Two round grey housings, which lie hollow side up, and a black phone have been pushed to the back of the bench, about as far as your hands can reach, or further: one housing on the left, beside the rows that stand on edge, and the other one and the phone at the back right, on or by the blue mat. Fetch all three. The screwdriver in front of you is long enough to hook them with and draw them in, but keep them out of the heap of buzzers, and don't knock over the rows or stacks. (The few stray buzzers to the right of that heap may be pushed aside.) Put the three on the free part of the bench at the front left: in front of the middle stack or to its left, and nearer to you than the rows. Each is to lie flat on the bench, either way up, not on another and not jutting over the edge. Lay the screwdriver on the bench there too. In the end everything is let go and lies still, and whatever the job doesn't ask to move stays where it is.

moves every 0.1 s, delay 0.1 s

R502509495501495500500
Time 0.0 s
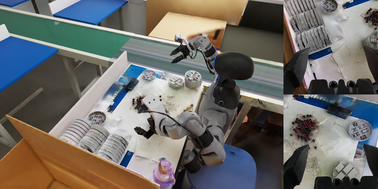C544 R543662494421562499503506600084e605656479 L502645364446562557571497571084e557638328

R504517490501491499500
R508532478503481500500
R511542469504473502500
R518546461504470504500
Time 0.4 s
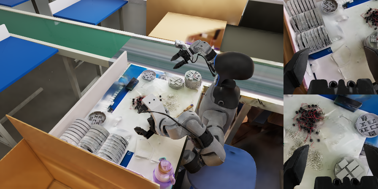C544 R547676488426565483485509599084e611663476 L502645364446562557571497571084e557638328

R521541459505471506500
R526537458506475506500
R529534456505476506500
R534529453504478507486
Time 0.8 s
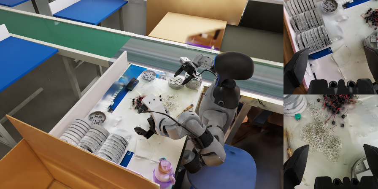C544 R556691474431562463459507591084e622672468 L502645364446562557571497571084e557638328

R537527452504479507486e537504464
R535520455503482506471e534496466
R531515457502484506478
R521509468501489505482
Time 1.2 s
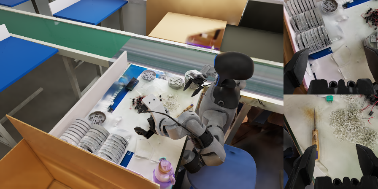C544 R571702457437558449439502579051e635675455 L502645364446562557571497571084e557638328

R515507478501492503491
R508503488501495502500e508491496
R504502493e506492500
R502500496
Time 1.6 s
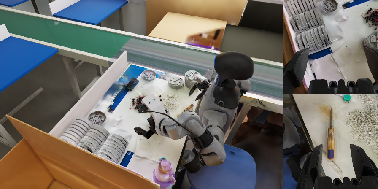C544 R575703452439558446433499574042e639674450 L502645363446562557571497571084e557638328

R500499496
R501499497
R501499497
R501499497
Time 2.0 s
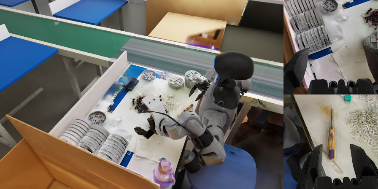C544 R575704452439557445433499574042e639673451 L502645363446562557571497571084e557638328

R501499498
hold
hold
hold
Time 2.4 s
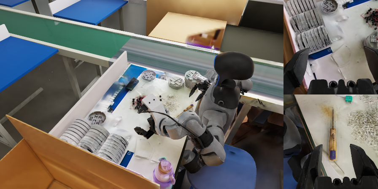C544 R575703451439557445433500574042e639673450 L502645363446562557571497571084e557638328

R499512498500501500500
R498523496
R498536495
R498541493501501498500
R498536494
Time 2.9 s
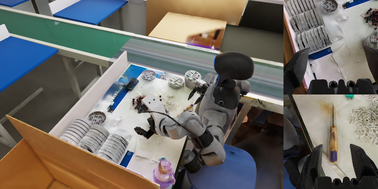C544 R573712449437555446434500575042e638677448 L502645363446562557571497571084e557638328

R499529496
R500517498
R501509498
R501503499500500500460
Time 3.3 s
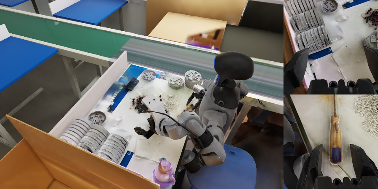C544 R573719449438557446434500575042e636680447 L502645363446562557571497571084e557638328

R500502499500500500460
R500502499500500500473
R500502499500500499482
R501502499500500499482
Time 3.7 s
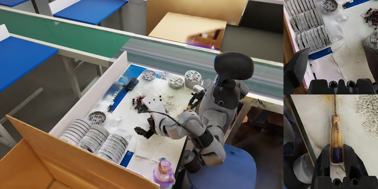C544 R573719448438556446434500575019e636680447 L502645363446562557571497571084e557638328

R501501499500500499482
R502492501
R504483502
R510470509
R513461514
R511466514e512475509
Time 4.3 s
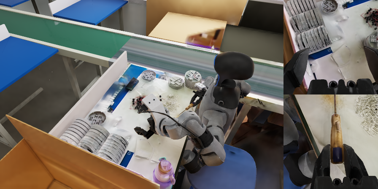C544 R576714450439558446434501575019e638676448 L502645363446562557571497571084e557638328

R507474511500500503490e509479509
R501484506500500503490
R498490504500501504490
R498495502
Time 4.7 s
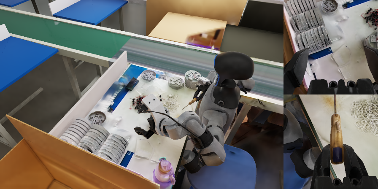C544 R579707453439558446434502575019e641670450 L502645363446562557571497571084e557638328

R499496502
R499497502
R499497502
R499497501
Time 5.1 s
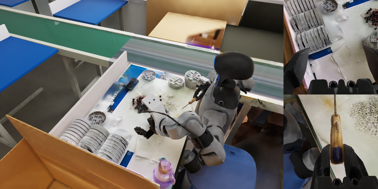C544 R579706453438557446434500575019e641670450 L502645363446562557571497571084e557638328

hold
hold
hold
hold
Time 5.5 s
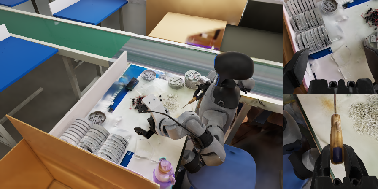C544 R579706453437557446435500576019e641670451 L502645363446562557571497571084e557638328

hold
R494498507505498501490 L499501506500505501500
R487496515510496502490 L499501513501509503500
R475492530520493503490 L497502527502519506500
R467491542528491503490 L497503538503527509500
R461489552533492502490 L498503543503532511500
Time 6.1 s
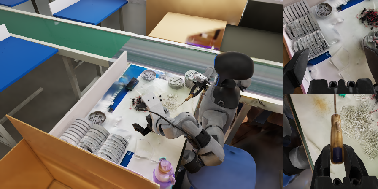C544 R572703459439562451430485569019e637670456 L501646369452559565580499560084e556638329

R461490557534494501490 L500504544503533512500
R462492559535496499490 L501504543503532513500
R464492561535497498490 L502504540503531514500
R467490562536498497490 L505505538503531514500
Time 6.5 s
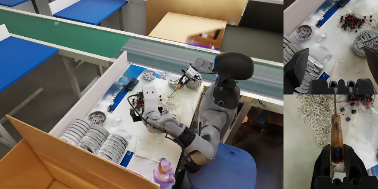C544 R554697480439576478425454547019e623667471 L501649388479551584598509519084e547641332

R469488562536499496490 L507506537503531515500
R472486561536500495490 L509506536503531516490
R474485559537501494490 L511507535503531517490
R478484558537502492490 L513508534502530517479
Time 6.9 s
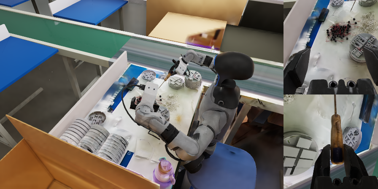C544 R542691500441580510423440521019e609662477 L505653402507546589595525480076e537646339

R480483557537502491490 L515509533502529517484
R485486552534503491490 L514508530502526516479
R489491547531504490490 L513506526503524516486
R493494535523503492490 L508503517502517512488
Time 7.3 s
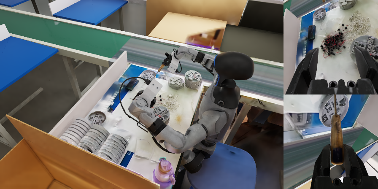C544 R534686516448575542418444498019e599659479 L510658414529546584577540451049e530651347

R496494526517503495490 L505500511502511509494
R499495516510502498490 L502496505501505506500
R498493509506501500490 L502495502501503504500
R497491505503501501490 L502494501501502503500
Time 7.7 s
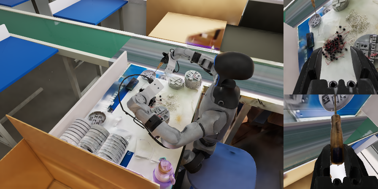C544 R534687522453572551414449493019e596659479 L511659416534548581570544445043e528652351

R496491504503501501490 L502494501
R497491504503501501490 L502494501
R497492504503501501490 L501494501
R499493503 L501496501
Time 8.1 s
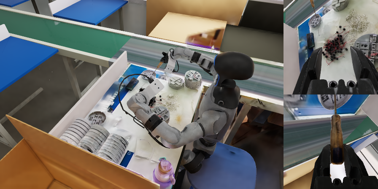C544 R533686522453571552415449492019e595658479 L511659416534548581569545444043e528652352

R499496502 L501497501
R499497501
R499498501
hold
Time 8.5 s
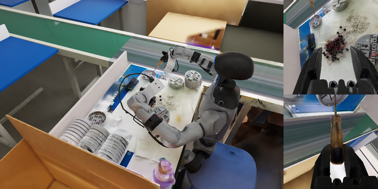C544 R533685523453570554415448492019e595658479 L511658416534548581569546444043e527651352

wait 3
R499507500500499499490
R498514500501498498490
R498518500502498497490
R498518501502498496490
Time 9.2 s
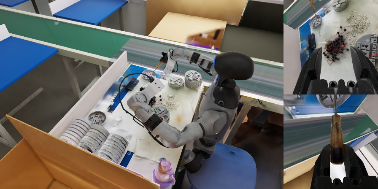C544 R532687523453570554415449491019e594659479 L511658416534548581568547444043e527651352

R499511501501499497490
R500505501
R505502499501498497490
R508501498503497495490
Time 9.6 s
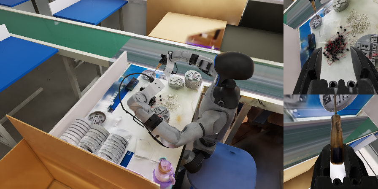C544 R532690523453570554414451489019e593660479 L511658416534548581569547444043e527651352

R512500497504495493490
R514499497505495492490
R520498496507493489490
R523497494508492487490
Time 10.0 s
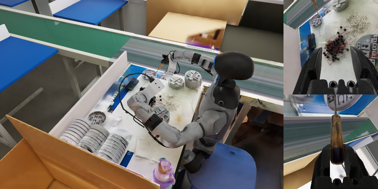C544 R536689523455570556411459480019e598658479 L511658416534548581569546444043e527651352

R524496494508492486490
R522497493507492487490
R521498494506493488490
R519498495505494489490
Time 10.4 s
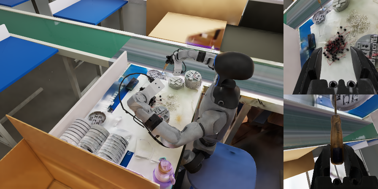C544 R544688521461570559408475469019e604654479 L511658416534548581569546444043e527651352

R515498495504496491490
R513499496503497493490
R505490497502495495490
R497482498502493496490
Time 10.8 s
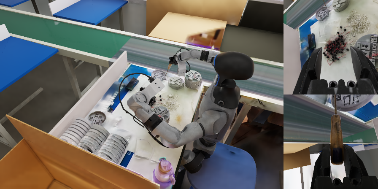C544 R548687520464570561408485463019e607652479 L511658416534548581569546444043e527651352

R484476497502491499490
R477476498503490500490
R461486496503489504490
R448496495503488508490
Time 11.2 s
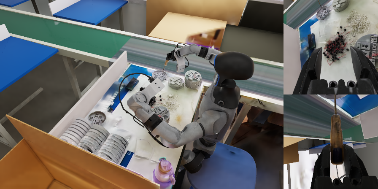C544 R538677518453567558415484449019e600651480 L511658416534548581569546444043e527651352

R440504491504489509490
R439505491505489509490
R439510487507489508490
R441513485508490507490
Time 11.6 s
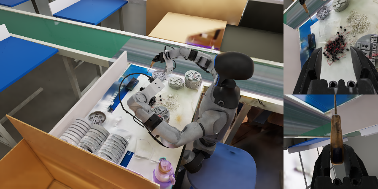C544 R516678512437559551426476437019e587655478 L511658416534548581569546444043e527651352

R442514479510489507490
R443512476512488507490
R452509477512489506490
R460506480512490505490
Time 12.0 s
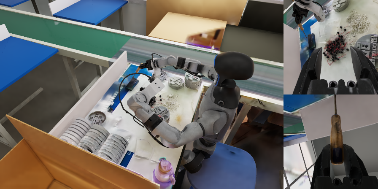C544 R494683502424548544440476424019e573658471 L511658416534548581569546444043e527651352

R475503489509494503490
R486501495507497502490
R495499501504499501490
R496498499
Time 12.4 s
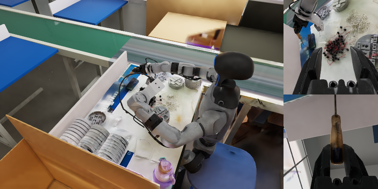C544 R486686498419541542447480418019e565659464 L511658416534548581569547444043e527651352

R497496499
R497496498
R497496497
R498497497
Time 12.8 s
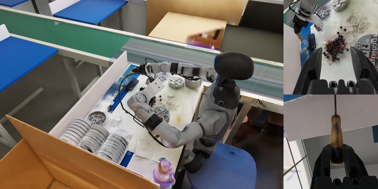C544 R486686498419541542447480418019e564659463 L511658416534548581569547444043e527651352

R498498497
R498498498
hold
hold
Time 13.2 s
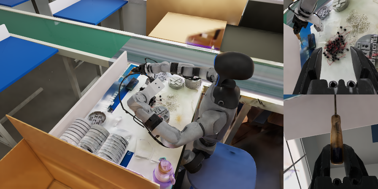C544 R485685497419540542447481417019e564659463 L511658416534548581569547444043e527651352

hold
hold
R501510499
R503520499501501500490
R504526501
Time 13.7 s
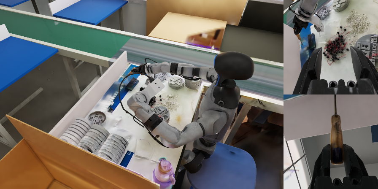C544 R485687497418540542448481417019e564660463 L511658416534548581569547444043e527651352

R505525502502501500490
R504515504
R504507504
R505503501501498499490
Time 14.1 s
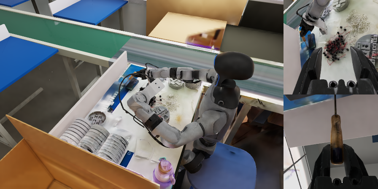C544 R486694497419539543447482417019e564663461 L511658416534548581569547444043e527651352

R507501499501495498490
R510501496502491497490
R512501493501489497490
R514500489502487496490e524493522
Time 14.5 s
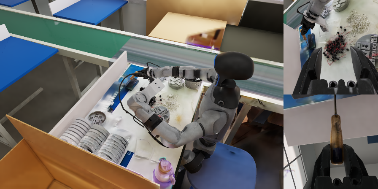C544 R489693497417539539453485413019e568664465 L511658416534548581569547444043e527651352

R515499486502486496490e523490521
R518503483502486495490
R519503481501486495490
R523501483503488494490
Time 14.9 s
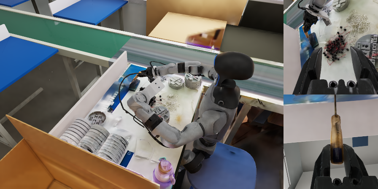C544 R495692493413541526469493405019e578660473 L511658416534548581569547444043e527651352

R525501483503488493490
R526501485504489493490
R526500488505490493490
R527500491505492493490
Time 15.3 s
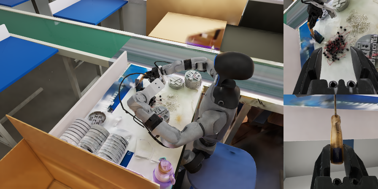C544 R504691488413547516483501402019e587656478 L511658416534548581569547444043e527651352

R527500494506494493490
R526501498506495493490
R525500501507496493490
R523501504506498494490
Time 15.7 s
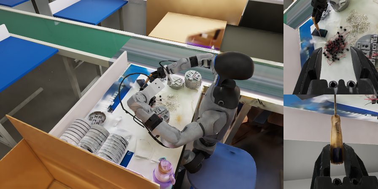C544 R512691486416552513490509401019e593652479 L511658416534548581569547444043e527651352

R520501505505499494490
R509492502505499496490e505486500
R501483499506498496490
R495474491508495496490
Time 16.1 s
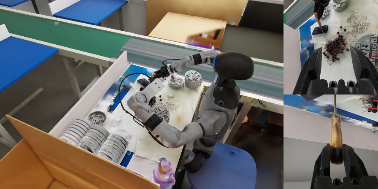C544 R516688486418555513496517402019e596648480 L511658416534548581569547444043e527651352

R494472484509493494490
R493473468509488493490
R493477455507484492490
R494479442507481492490
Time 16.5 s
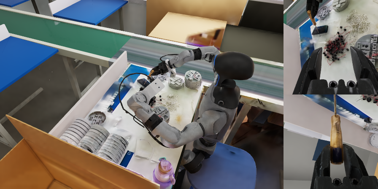C544 R512676474419559507514530406019e591640478 L511658416534548581569547444043e527651352

R496479438507479492490
R501479438508479492490
R505480438508478493490
R509480438509478493490
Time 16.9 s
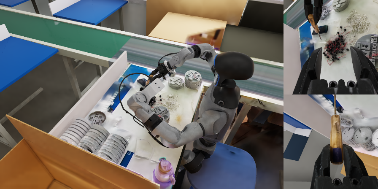C544 R511668453424564493539538416019e583635475 L511658416534548581569547444043e527651352

R511480438510478494490
R513482446509481495490
R513485454508484496490
R510489469505489497490
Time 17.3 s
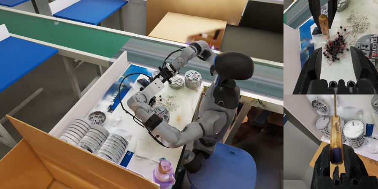C544 R515660429431570481564547439019e575627468 L511658416534548581569547444043e527651352

R506492480502493498490
R502496493
R500498497
hold
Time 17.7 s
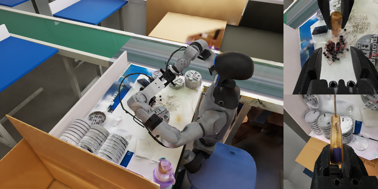C544 R517658424434572479569547446019e573624465 L511658416534548581569547444043e527651352

R499498500
R499498500
R499498500
hold
hold
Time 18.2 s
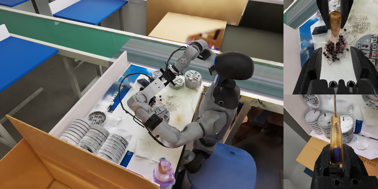C544 R517658424434572478569547445019e573624465 L511658416534548581569547444043e527651352

hold
hold
hold
L503505509
L507511518499499500500
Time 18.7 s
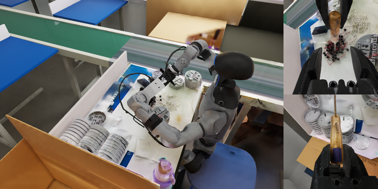C544 R517658424434572478569547444019e573624465 L511658417533548581569547444043e527652352

L511518526
L513522529497499501500
L511520525
L508516518
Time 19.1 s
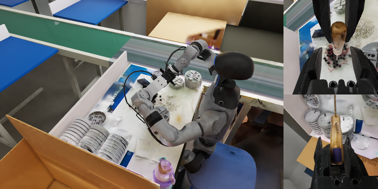C544 R517658424434572478569546444019e573624465 L515662426533548581569547445043e526653355

L503510509
L501506503
L500504500499499500460
L500504500499499500460
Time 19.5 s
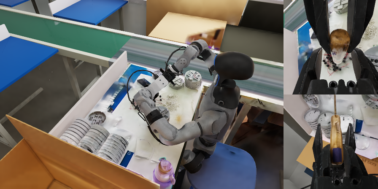C544 R517658424434572478569546444019e573625465 L517664429532548581569547445028e526654356

L500504500499500500473
L499503500500500500483
L499502500500500500483
L500502500500500500483
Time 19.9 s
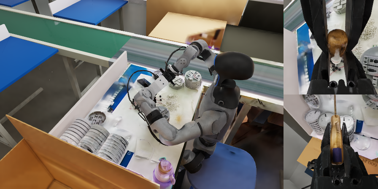C544 R517658424434572479569547444019e573625465 L517665429533549581569546444019e526654356

hold
hold
hold
hold
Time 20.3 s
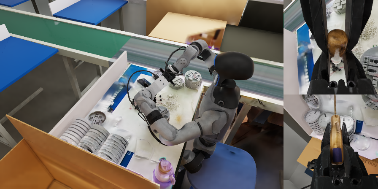C544 R517658424434572479569547444019e573625465 L517665430533548581569547444019e526654356

R500500499500500500516
R500499499500500500516
R500500499500500500512
R500501502 L501496500
R500501502 L501496500
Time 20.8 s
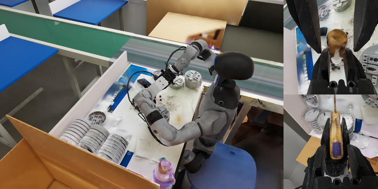C544 R517658423434572477569546444033e572624465 L516666429532550581569546444019e526655356

R500501502 L501496500
L501496500
R505495503 L500497500
R510489504 L500498500
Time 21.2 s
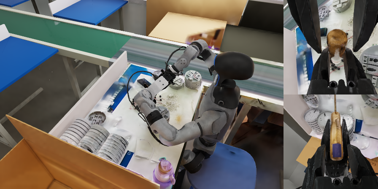C544 R517657424434572478569546444033e574624465 L517666429532549581569546444019e526654356

R519480505 L496493492
R525475506 L493489483
R522480506 L482492484501495498490
R516488504 L475497489503490496490
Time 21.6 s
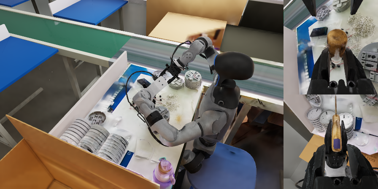C544 R523650426433571479568547444033e578621466 L515664426532549581570546445019e526654355

R508496501 L460510502505480492490
R503498501 L448520512506473490490
L440528518506468490490
Re505495499 L436534517504465491490
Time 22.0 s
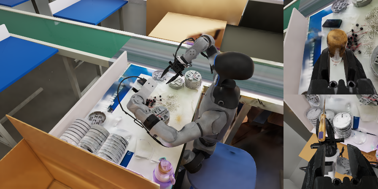C544 R526648427434572478569546444033e581619466 L498667429511539592587540473019e526657358

Re506495499 L436537514503464494490
R500502501 L436537512502463496490
R500503500 L443534508501466500490
L450532505500469502490
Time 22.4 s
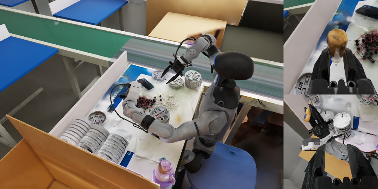C544 R526648427434572478569546444033e582618466 L479677434478534591593534510019e525662365

L465525502499478503490
L476518501498485502490
L488509499498493502490
L496504500498498502490
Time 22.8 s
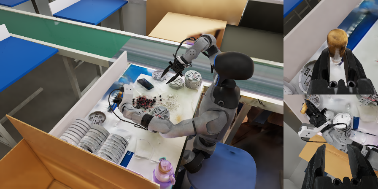C544 R526648427434572478569546444033e582618466 L467685435454533582587534535019e525665372

L500499501498501503490
L501500502498501502490
L501500502498501502490
L502500502
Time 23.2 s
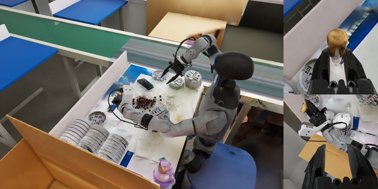C544 R526648427434572478569546444033e582618466 L466685435453533582587535536019e525665373

L502500502
L502500503
hold
hold
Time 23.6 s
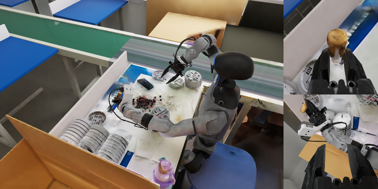C544 R526648427434572478569546444033e582618466 L466685435453534581586536535019e525665373

hold
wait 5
R498501504496503499500 L493503494500495501490
R497502507492505499500 L485506490499490503490
R493505513482511497500 L472513480498480505490
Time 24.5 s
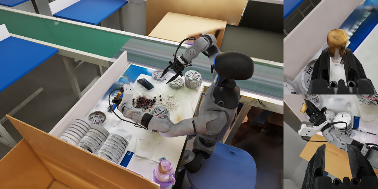C544 R526648428434572478568544442033e583619467 L465685435450533580585537537019e526665374

R490508516475514496500 L463519472497473506490
R489508517471517495500 L472526477498474505490
R488506517470517496500 L482530484498478505490
R489505517470517496500 L492525492499485505490
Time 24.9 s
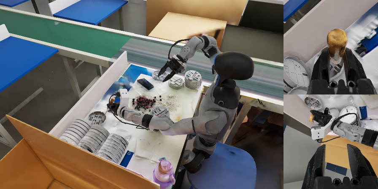C544 R522651434433568470557520420033e586625472 L455692428428531562569543558019e527668378

R489505518470517497500 L496519495499490504490
R489505517470517497500 L497511493499494502490
R489505518469518497500 L499507494498497500490
R489505519469518497500 L502506494496502499490
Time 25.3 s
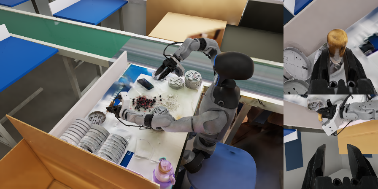C544 R518655443428558462533481408033e590631476 L454697428420527554560546565019e529670382

R490505520470519498500 L506506495495505498490
R490504521470519498500 L511506496494510497490
R490504521470519498500 L516506498492513496490
R491505522470520498500 L520506497491515496490
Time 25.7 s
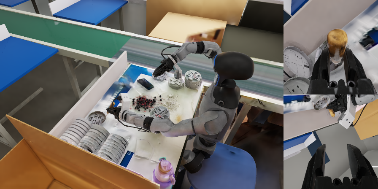C544 R515659450422550462512452413033e593635478 L455697426425531558565548559019e528670376

R492505523470520499500 L523506497491517496490
R492506524470521499500 L527505495490518495490
R492506524470521500500 L529505494490518495490
R493507525470521500500 L534505492489517495490
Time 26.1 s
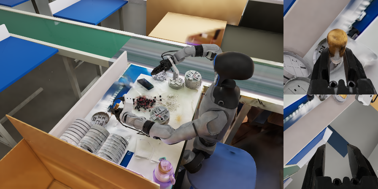C544 R512663459414540467489424435033e595639479 L463697423439541567577551539019e527669366

R493507526470521500500 L537504492489518495490
R494507526470522500500 L540504489490517494490
R495508525470522500500 L541503488491516494490
R496510524471522500500 L543503485492515494490
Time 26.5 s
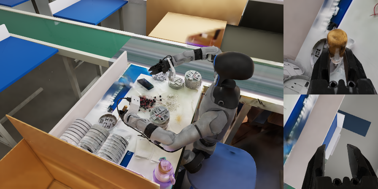C544 R510669471407532482473407475033e596643480 L476698419458555572586550512019e528665355

R496510523471522500500 L544502484494514494490
R497511524471522501500e501515501 L546502482495512494490
R498510524471522501500e501516501 L547501481496512494490
R499507524472523502500 L549501479495511493490
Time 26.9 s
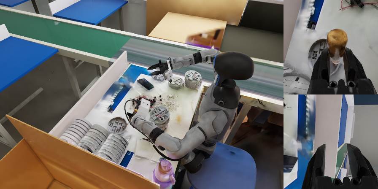C544 R510676480405532498468407516033e597648480 L491698412472563573589546494019e533660344

R499505524473523503500 L551500479495511493490
R501509523472524502500 L553500480495511493490
R502511522472524501500 L553501479494511493490
R505512522473524501500 L548500482494509494490
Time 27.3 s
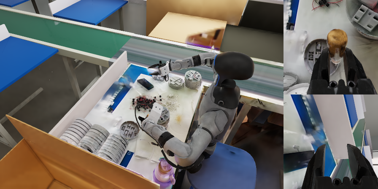C544 R510680488407534514477416549033e596652480 L506698404484569570590540481019e539655336

R507513521473524501500 L543500484495508494490
R508512520473524501500 L537501487495506494490
R508512519473524501500 L533502487496505495490
R510513518473524500500 L527502489496504495490
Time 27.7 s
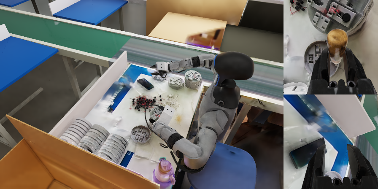C544 R514687497416544531498439579033e595655480 L521697398495575566589534468019e545648331

R511513517473525500500 L523503490496503496490
R514512515473525500500 L513493495497505499490
R515512513473524500500 L505484497497507501490
R517512510473524501500 L495483495494508505490
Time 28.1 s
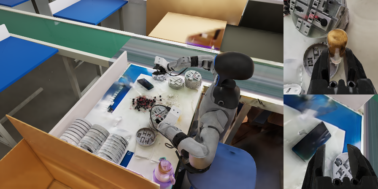C544 R519693505429557541525466591033e594656479 L527695396500577563586533460019e548645330

R517512509473524501500 L490490489489508508490
R515510507475522501500 L481506477481507513490
R513508506477520501500 L476518469475507516490
R508505503483514501500 L471524463471507518490
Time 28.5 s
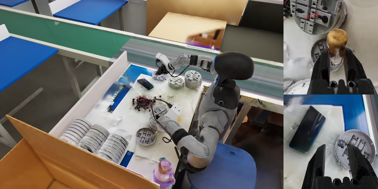C544 R526699509443571541551491586033e593657479 L523694391497587549575534444019e547645331

R504501501488509502500 L469524461470506519490
R499498499494503502500 L469523460469505518490
R497496497498501502500 L470523459469505517490
R495495496e499505499 L470521459468504517490
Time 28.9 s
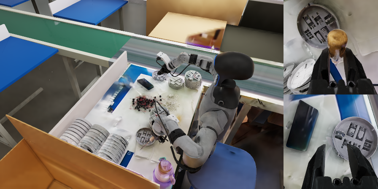C544 R528700510447575539558499581033e592658479 L514702380480597517561526425019e543649333

R494494496499499503500 L471520457467504517490
R495494498500498502500 L475517461470503515490
R497494500 L478514464473502513490
R498496499 L485510473480501509490
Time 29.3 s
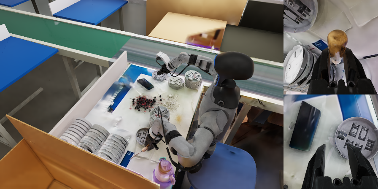C544 R527700509446575538558501581033e592659479 L506707369464593489553510416019e540652335

R498497499 L490507479486500507490
R499498500 L496505487493499504490
L499504492496499501490
L500502495
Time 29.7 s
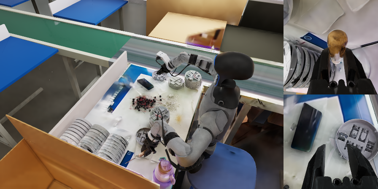C544 R527699509445574538557501582033e592659479 L502709364457587476551502414019e538655336

L500502495
L500502496
L500502496
L500501497
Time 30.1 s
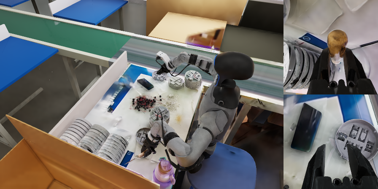C544 R527699509445574538557501582033e592659479 L502710363458587475551500414019e538655336

L500501498
hold
hold
hold
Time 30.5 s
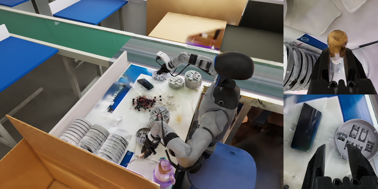C544 R527699509445574538557501582033e592659478 L502710363458587474552500414019e538655336

hold
R497509503
R495517506
R492528511501501500500 L500507500
R491534515 L500514500
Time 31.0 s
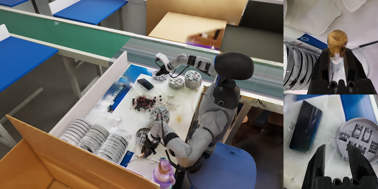C544 R526703510445575537557502582033e590661478 L502710363458587474552500414019e538655336

R493532515 L500522500
R496527514503502500500 L500525500
R498518511 L500521500
R499511507 L500516499
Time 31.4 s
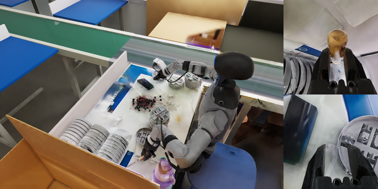C544 R522715513445575538559502581033e583665474 L502717363458587474552500415019e538659337

R500503505 L500509499
R499500503 L501505500
R499500500501499499467 L502502501500500500516
R499500500501499499467 L502502501500500499516
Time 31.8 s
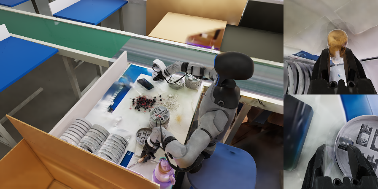C544 R522716514445574539560501580019e581666473 L502720362457586474553501415021e537660338

R499500499500498499481 L502502502500501499513
L503503502
L503502501
L502502501
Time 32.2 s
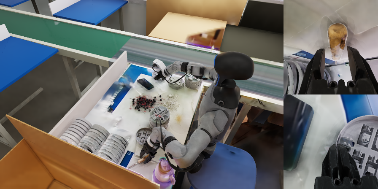C544 R522716514445574539559501581003e580665473 L502720362457586474553501415034e537660338

L502502501
R501490499 L503491501
R502481498 L504481502
R506470493 L505463503
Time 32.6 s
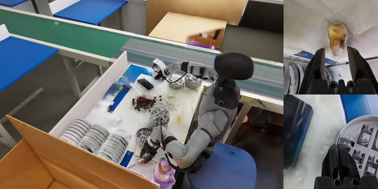C544 R523714514446574539558499582003e583664474 L503718363457587474551499414034e538658337

R511465488 L506451505
R510470486 L506459505
R504476486498499503498 L506472504
R500486491499500503498 L503486501e501489499
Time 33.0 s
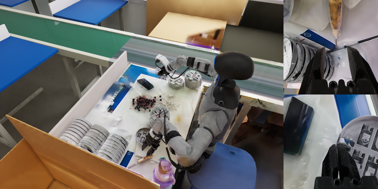C544 R527705511446575539558499582003e590661478 L505704364457587474551500414034e539653336

R500492497 L500491500e501491500
R499495500 L501498497
R500496502 L501501496
R500496502 L499499497
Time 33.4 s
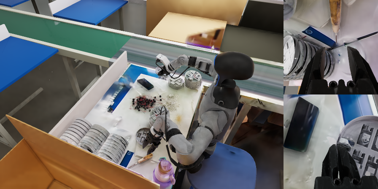C544 R527704510446575539557499582003e592661478 L505703365457587474551499414034e539651336

R500495502 L499498498
R499496501 L499498499
R499498501
hold
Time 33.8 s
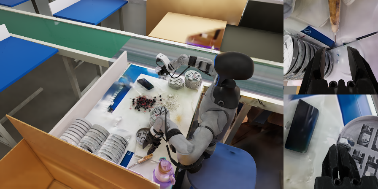C544 R527703510445574539558500581003e592660478 L505702364457587474552500414034e539650336

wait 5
R496496490500495500498 L499497500504496500500
R493493479499491500498 L498494501507493500500
R485487456499480499498 L495487503514486500500
R479483440499473499498 L493482505519480500500
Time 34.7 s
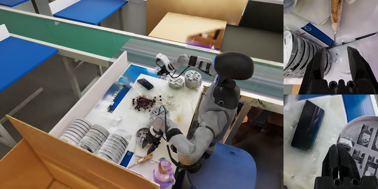C544 R525700504441574533550501587003e592659478 L504700365459588478558506419034e540649335

R478480429499468498498 L493479505523476499500
R481481425499467498498 L493478506524476499500
R488482424499467498498 L493476505525476498500
R492483422499467498498 L493475505525476498500
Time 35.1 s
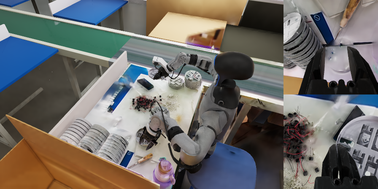C544 R518692483433573512519500598003e590657478 L502693366464593490576523440034e542646334

R497484420499466498498 L494474504525475498500
R501484420499466499498e479502494 L495473505526476498500
R507487420499466498498e478504492 L495471504526476498500
R511487422499466499498 L496470503526476498500
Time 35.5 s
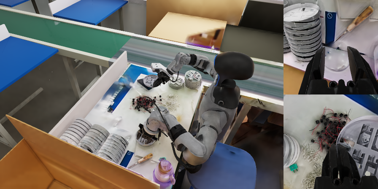C544 R517686455434574484478501597003e583655477 L500684367466594507590534474034e545643332

R516488424499466500498 L496469502526477498500
R520492424499466499498 L497468501527477498500
R520497423500467498498 L498466500527477497500
R519499423501469499498 L499465499528478497500
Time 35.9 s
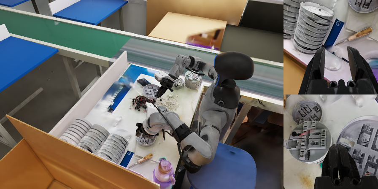C544 R522680425447572455436501577003e573655471 L499671368462588528593534517034e550641330

R517503424501472499498 L501464497528478497500
R515505426502475500498 L502464496528479497500
R514508428501478501498 L504463496528480496500
R514510430501481503498 L505462494529480496500
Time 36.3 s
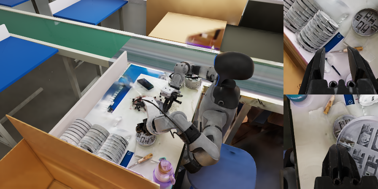C544 R528680400464572441415501553003e562655461 L500660367456578544586523546034e553639329

R515524440501485502498 L506466492526482496500
R518537448502488500498 L506470493523484495500
R520553463502493499498 L504480495517489496500
R522562472503496499498 L502487496512493497500
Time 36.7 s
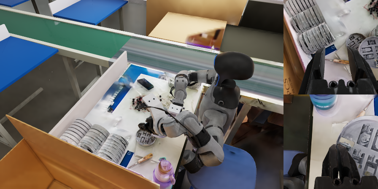C544 R535689378475572435407501536002e556660447 L502647364447565555574504567034e556639328

R518556484503498500498 L501496499506497498500
R515546488503498502498 L499499500502498498500
R509536494502498502498
R507530494 L498501499
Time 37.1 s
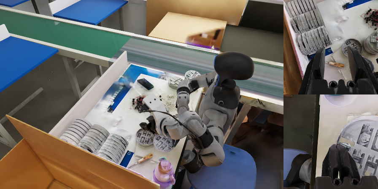C544 R540709373477574437407501536002e559671443 L503644364446561557571497570034e557639328

R505523495 L498502499
R504519495 L498502499
R505511495 L498502500
R504505495 L498501499
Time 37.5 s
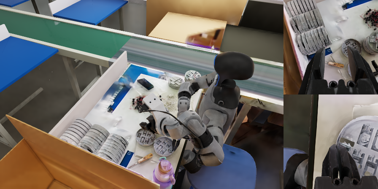C544 R540716373476575438407500536002e560674442 L502644364446561557570497571034e556639328

R505500495 L499501499
R505500495
R505500495
R505500495
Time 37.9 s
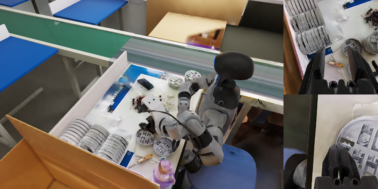C544 R540716373476575438406500535002e561674442 L502645363445562556570497571034e556639328

R504500496
R503499497
R502499498
hold
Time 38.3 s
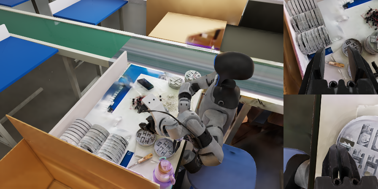C544 R541716372477574437406500534002e561674442 L502645363445562557570497571034e556639328

hold
hold
R500500500500500500523
R500500500500500500523
R500500500500500500516
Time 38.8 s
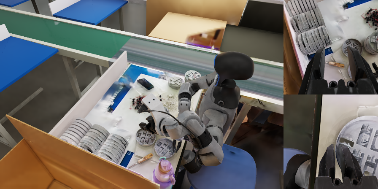C544 R541716372477574437406500534022e561674442 L502645363445562557570497571034e556639328

hold
hold
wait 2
R500490502
R501479503
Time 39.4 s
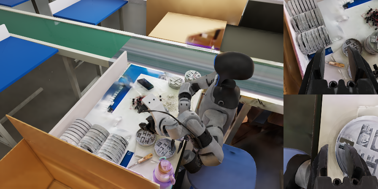C544 R541716372477574437406499534024e560674442 L502645363445562556570497571034e556639328

R490465509498505501500
R479459515497510503500
R462456523495518506500
R452456528494522508500
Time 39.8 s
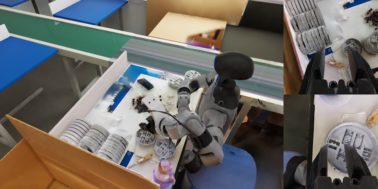C544 R535703376467571438410496543024e559671445 L502645363445562556570497571034e556639328

R447461539493527508500
R447466546494529507500
R451474555494531504500
R455479560494531503500e509504515
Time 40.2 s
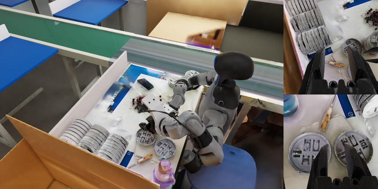C544 R516691391441563450431492571024e561669451 L502645363445562556570497571034e556639328

R461486567494532502500e512507515
R464489571494533502500
R470494577496534501500
R476497576495534500500
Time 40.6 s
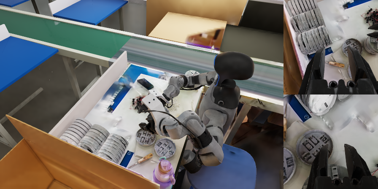C544 R505689412426560469459497591024e564671456 L502645363445562556570497571034e556639328

R484502577496534499500
R490506576496534498500
R498509577497534498516
R503511577497533498516
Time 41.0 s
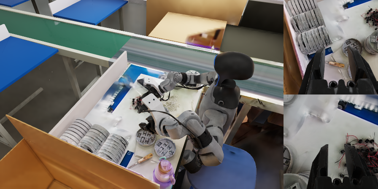C544 R499691439421561500500500600028e570673461 L502645363445562556570497571034e556639328

R509512576498533498533
R513512576499533498525
R519512575499534498523
R523511576500535499512e511506503
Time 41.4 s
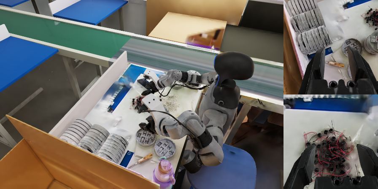C544 R503698465430565528539503592066e575675464 L502645363445562556570497571034e556639328

R524508568501532499506e509505502
R524506562501529499500
R518503545501520499500
R514501533501514500500
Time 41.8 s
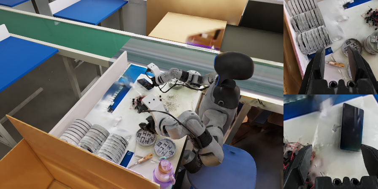C544 R512703489448568552572501569074e578677464 L502645363445562556570497571034e556639328

R507498518502507500500
R503497510502504500500
R500496506
R499495504
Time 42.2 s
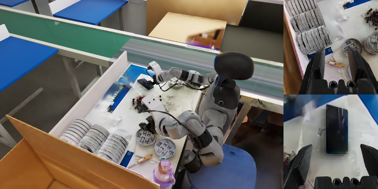C544 R513704492452568555576501565074e579677465 L502645363445562556570497571034e556639328

R499494503
R498494502
R498495502
R499497501
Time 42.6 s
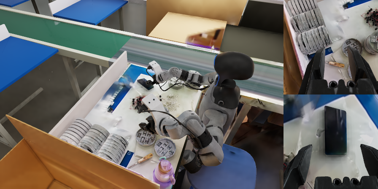C544 R513703493452567556576501565074e578677465 L502645363445562556570497571034e556639328

hold
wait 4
R498508504
R497515507
R495527511
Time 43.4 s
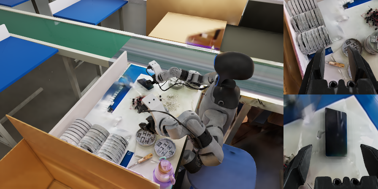C544 R513704494452567556576500565074e578677465 L502645363445562556570497571034e556639328

R492533511500501500500
R492532510
R494528509
R497520506
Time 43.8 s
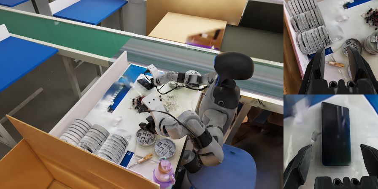C544 R510715498452567557577501564074e575676463 L502645363445562556570497571034e556639328

R498515503
R498507501
R498503499
R499501499500500500460
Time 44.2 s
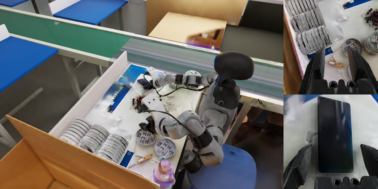C544 R510719499453567557578500563074e573676462 L502645363445562556570497571034e556639328

R498501498500500500460
R498501498500499500460
R499501498500499500460
R499501498500499500460
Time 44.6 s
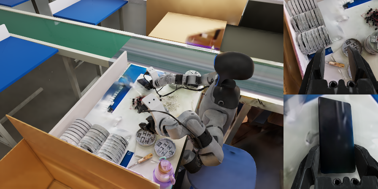C544 R510719499453567557578501563050e573676461 L502645363445562556570497571034e556639328

R500501498500500500460
R501491497
R502482496
R505470491
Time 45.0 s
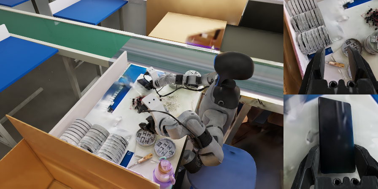C544 R510717498453567558577499564050e574676462 L502645363445562556570497571034e556639328

R509463488
R508468487
R506476489
R504487494
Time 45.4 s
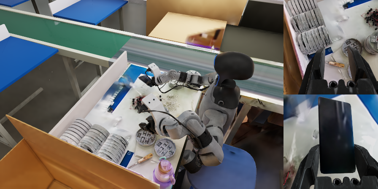C544 R513708494453567558577499564050e578677464 L502645363445562556570497571034e556639328

R502493499
R501496501
R501498502
R500497502
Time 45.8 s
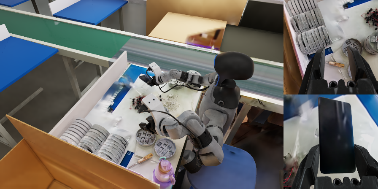C544 R513706493453567558577499564050e579678464 L502645363445562556570497571034e556639328

R501498502
R500498502
R500499501
hold
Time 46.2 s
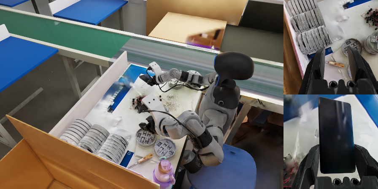C544 R514705493452567557577500564050e579678465 L502645363445562556570497571034e556639328

hold
R502501498500495500490
R505503495500491500490
R510505488501480501490
R512507481501472501490
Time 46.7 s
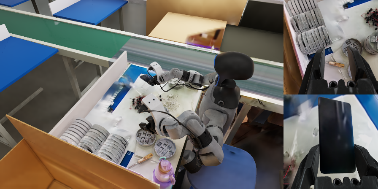C544 R516706493447566553571501571050e584678467 L502645363445562556570497571034e556639328

R515505475501466501490
R516503469500464501490
R521500466500464501490
R523498465501465501490
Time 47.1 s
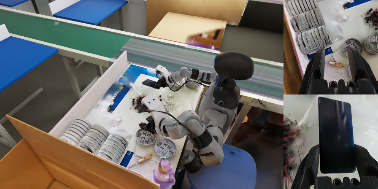C544 R524708485430566527537501593050e598675472 L502645363445562556570497571034e556639328

R525495462501465501490
R525492461501466501490
R528493460501466499490
R530495459501466499490
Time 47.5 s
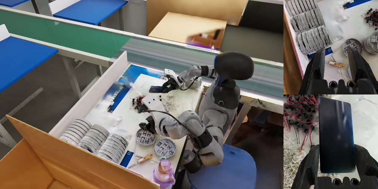C544 R533707474425567500501500600050e610669475 L502645363445562556570497571034e556639328

R533499458501466497490
R535501457500466496490
R537503455500467495490
R539504454500467495490e512489497
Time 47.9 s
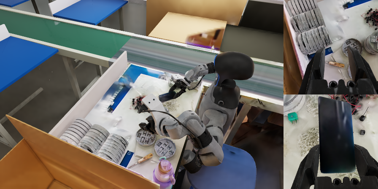C544 R548707457437571468455501589050e617660476 L502645363445562556570497571034e556639328

R538505450499467495490e508494498
R537505450499467496490
R525506443499468499490
R514509437498469501490
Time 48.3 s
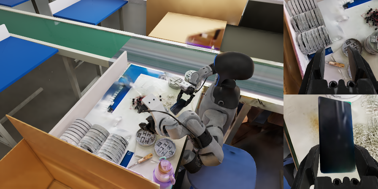C544 R558707441455572447427504568050e617659475 L502645363445562556570497571034e556639328

R495510436497477502490
R485514440498485501490
R483516453499492500490
R486519466500496499490
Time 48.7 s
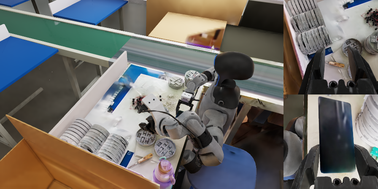C544 R552707415467565432409499542050e604673473 L502645363445562556570497571034e556639328

R493524483
R497526491
R500525498
R501520497
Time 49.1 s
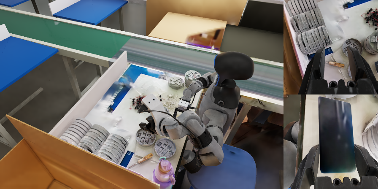C544 R550714411468567432409500542050e598679470 L502645363445562556570497571034e556639328

R502513498
R502506497
R502503497
R503502496
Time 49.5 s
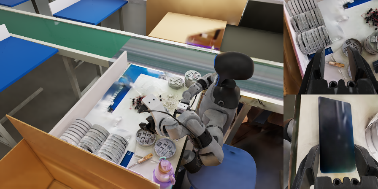C544 R550718412468567433410499543050e598680469 L502645363445562556570497571034e556639328

R503502496
R503501496
R502501497
hold
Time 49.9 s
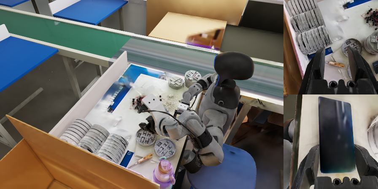C544 R550718411468567432409500542050e598681469 L502645363445562556570497571034e556639328

hold
hold
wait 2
R500500500500500500518
R500500500500500500518
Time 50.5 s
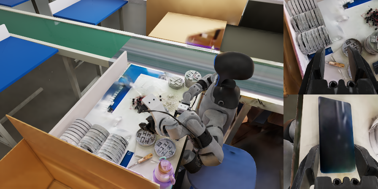C544 R550718411469566432409500542051e598681468 L502645363445562556570497571034e556639328

R500500500500500500515
hold
hold
hold
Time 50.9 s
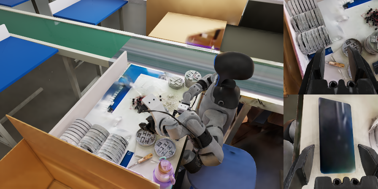C544 R550718411469566432409500542067e598680469 L502645363445562556570497571034e556639328

hold
R501491502
R501482504
R505468515501499498500
R509460524502497496500
R513455536503496494500
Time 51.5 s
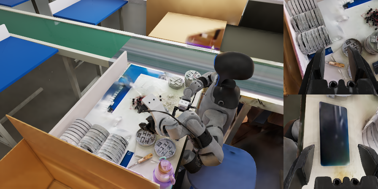C544 R551711414470568433409500541067e599676471 L502645363445562556570497571034e556639328

R514453541504495493500
R510454538504496495500
R506456531504497497500
R502466520502498499500
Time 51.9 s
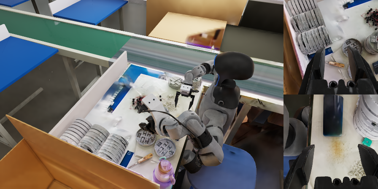C544 R556697428479575437407504536067e602662478 L502645363445562556570497571034e556639328

R500476514
R498487507
R498493505
R497497503
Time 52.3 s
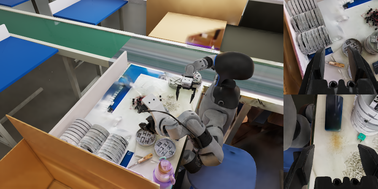C544 R557690432481576438406504534067e604655479 L502645363445562556570497571034e556639328

R497497503
R497497503
R497497503
R498498502
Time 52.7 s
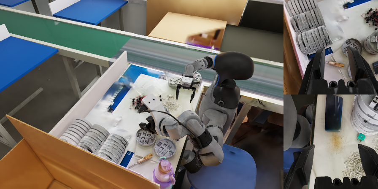C544 R557689432481575437406504534067e604655479 L502645363445562556570497571034e556639328

R499499502
hold
hold
hold
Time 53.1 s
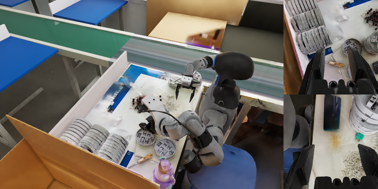C544 R556689433480575438406504535067e604655479 L502645363445562556570497571034e556639328

hold
hold
hold
hold
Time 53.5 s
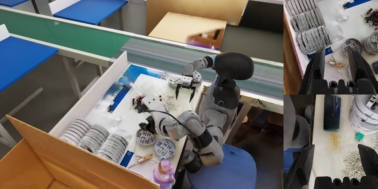C544 R556689433480575438406504535067e604655479 L502645363445562556570497571034e556639328

hold
hold
hold
hold
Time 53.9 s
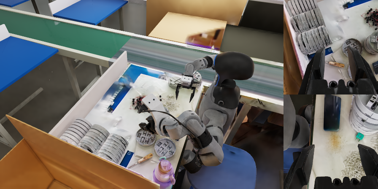C544 R556689433480575437406504535067e604655479 L502645363445562556570497571034e556639328

hold
hold
hold
hold
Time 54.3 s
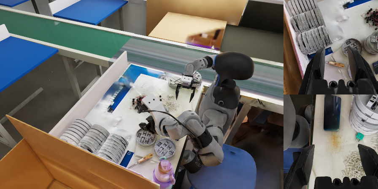C544 R556689433480575437406504535067e604655479 L502645363445562556570497571034e556639328

done
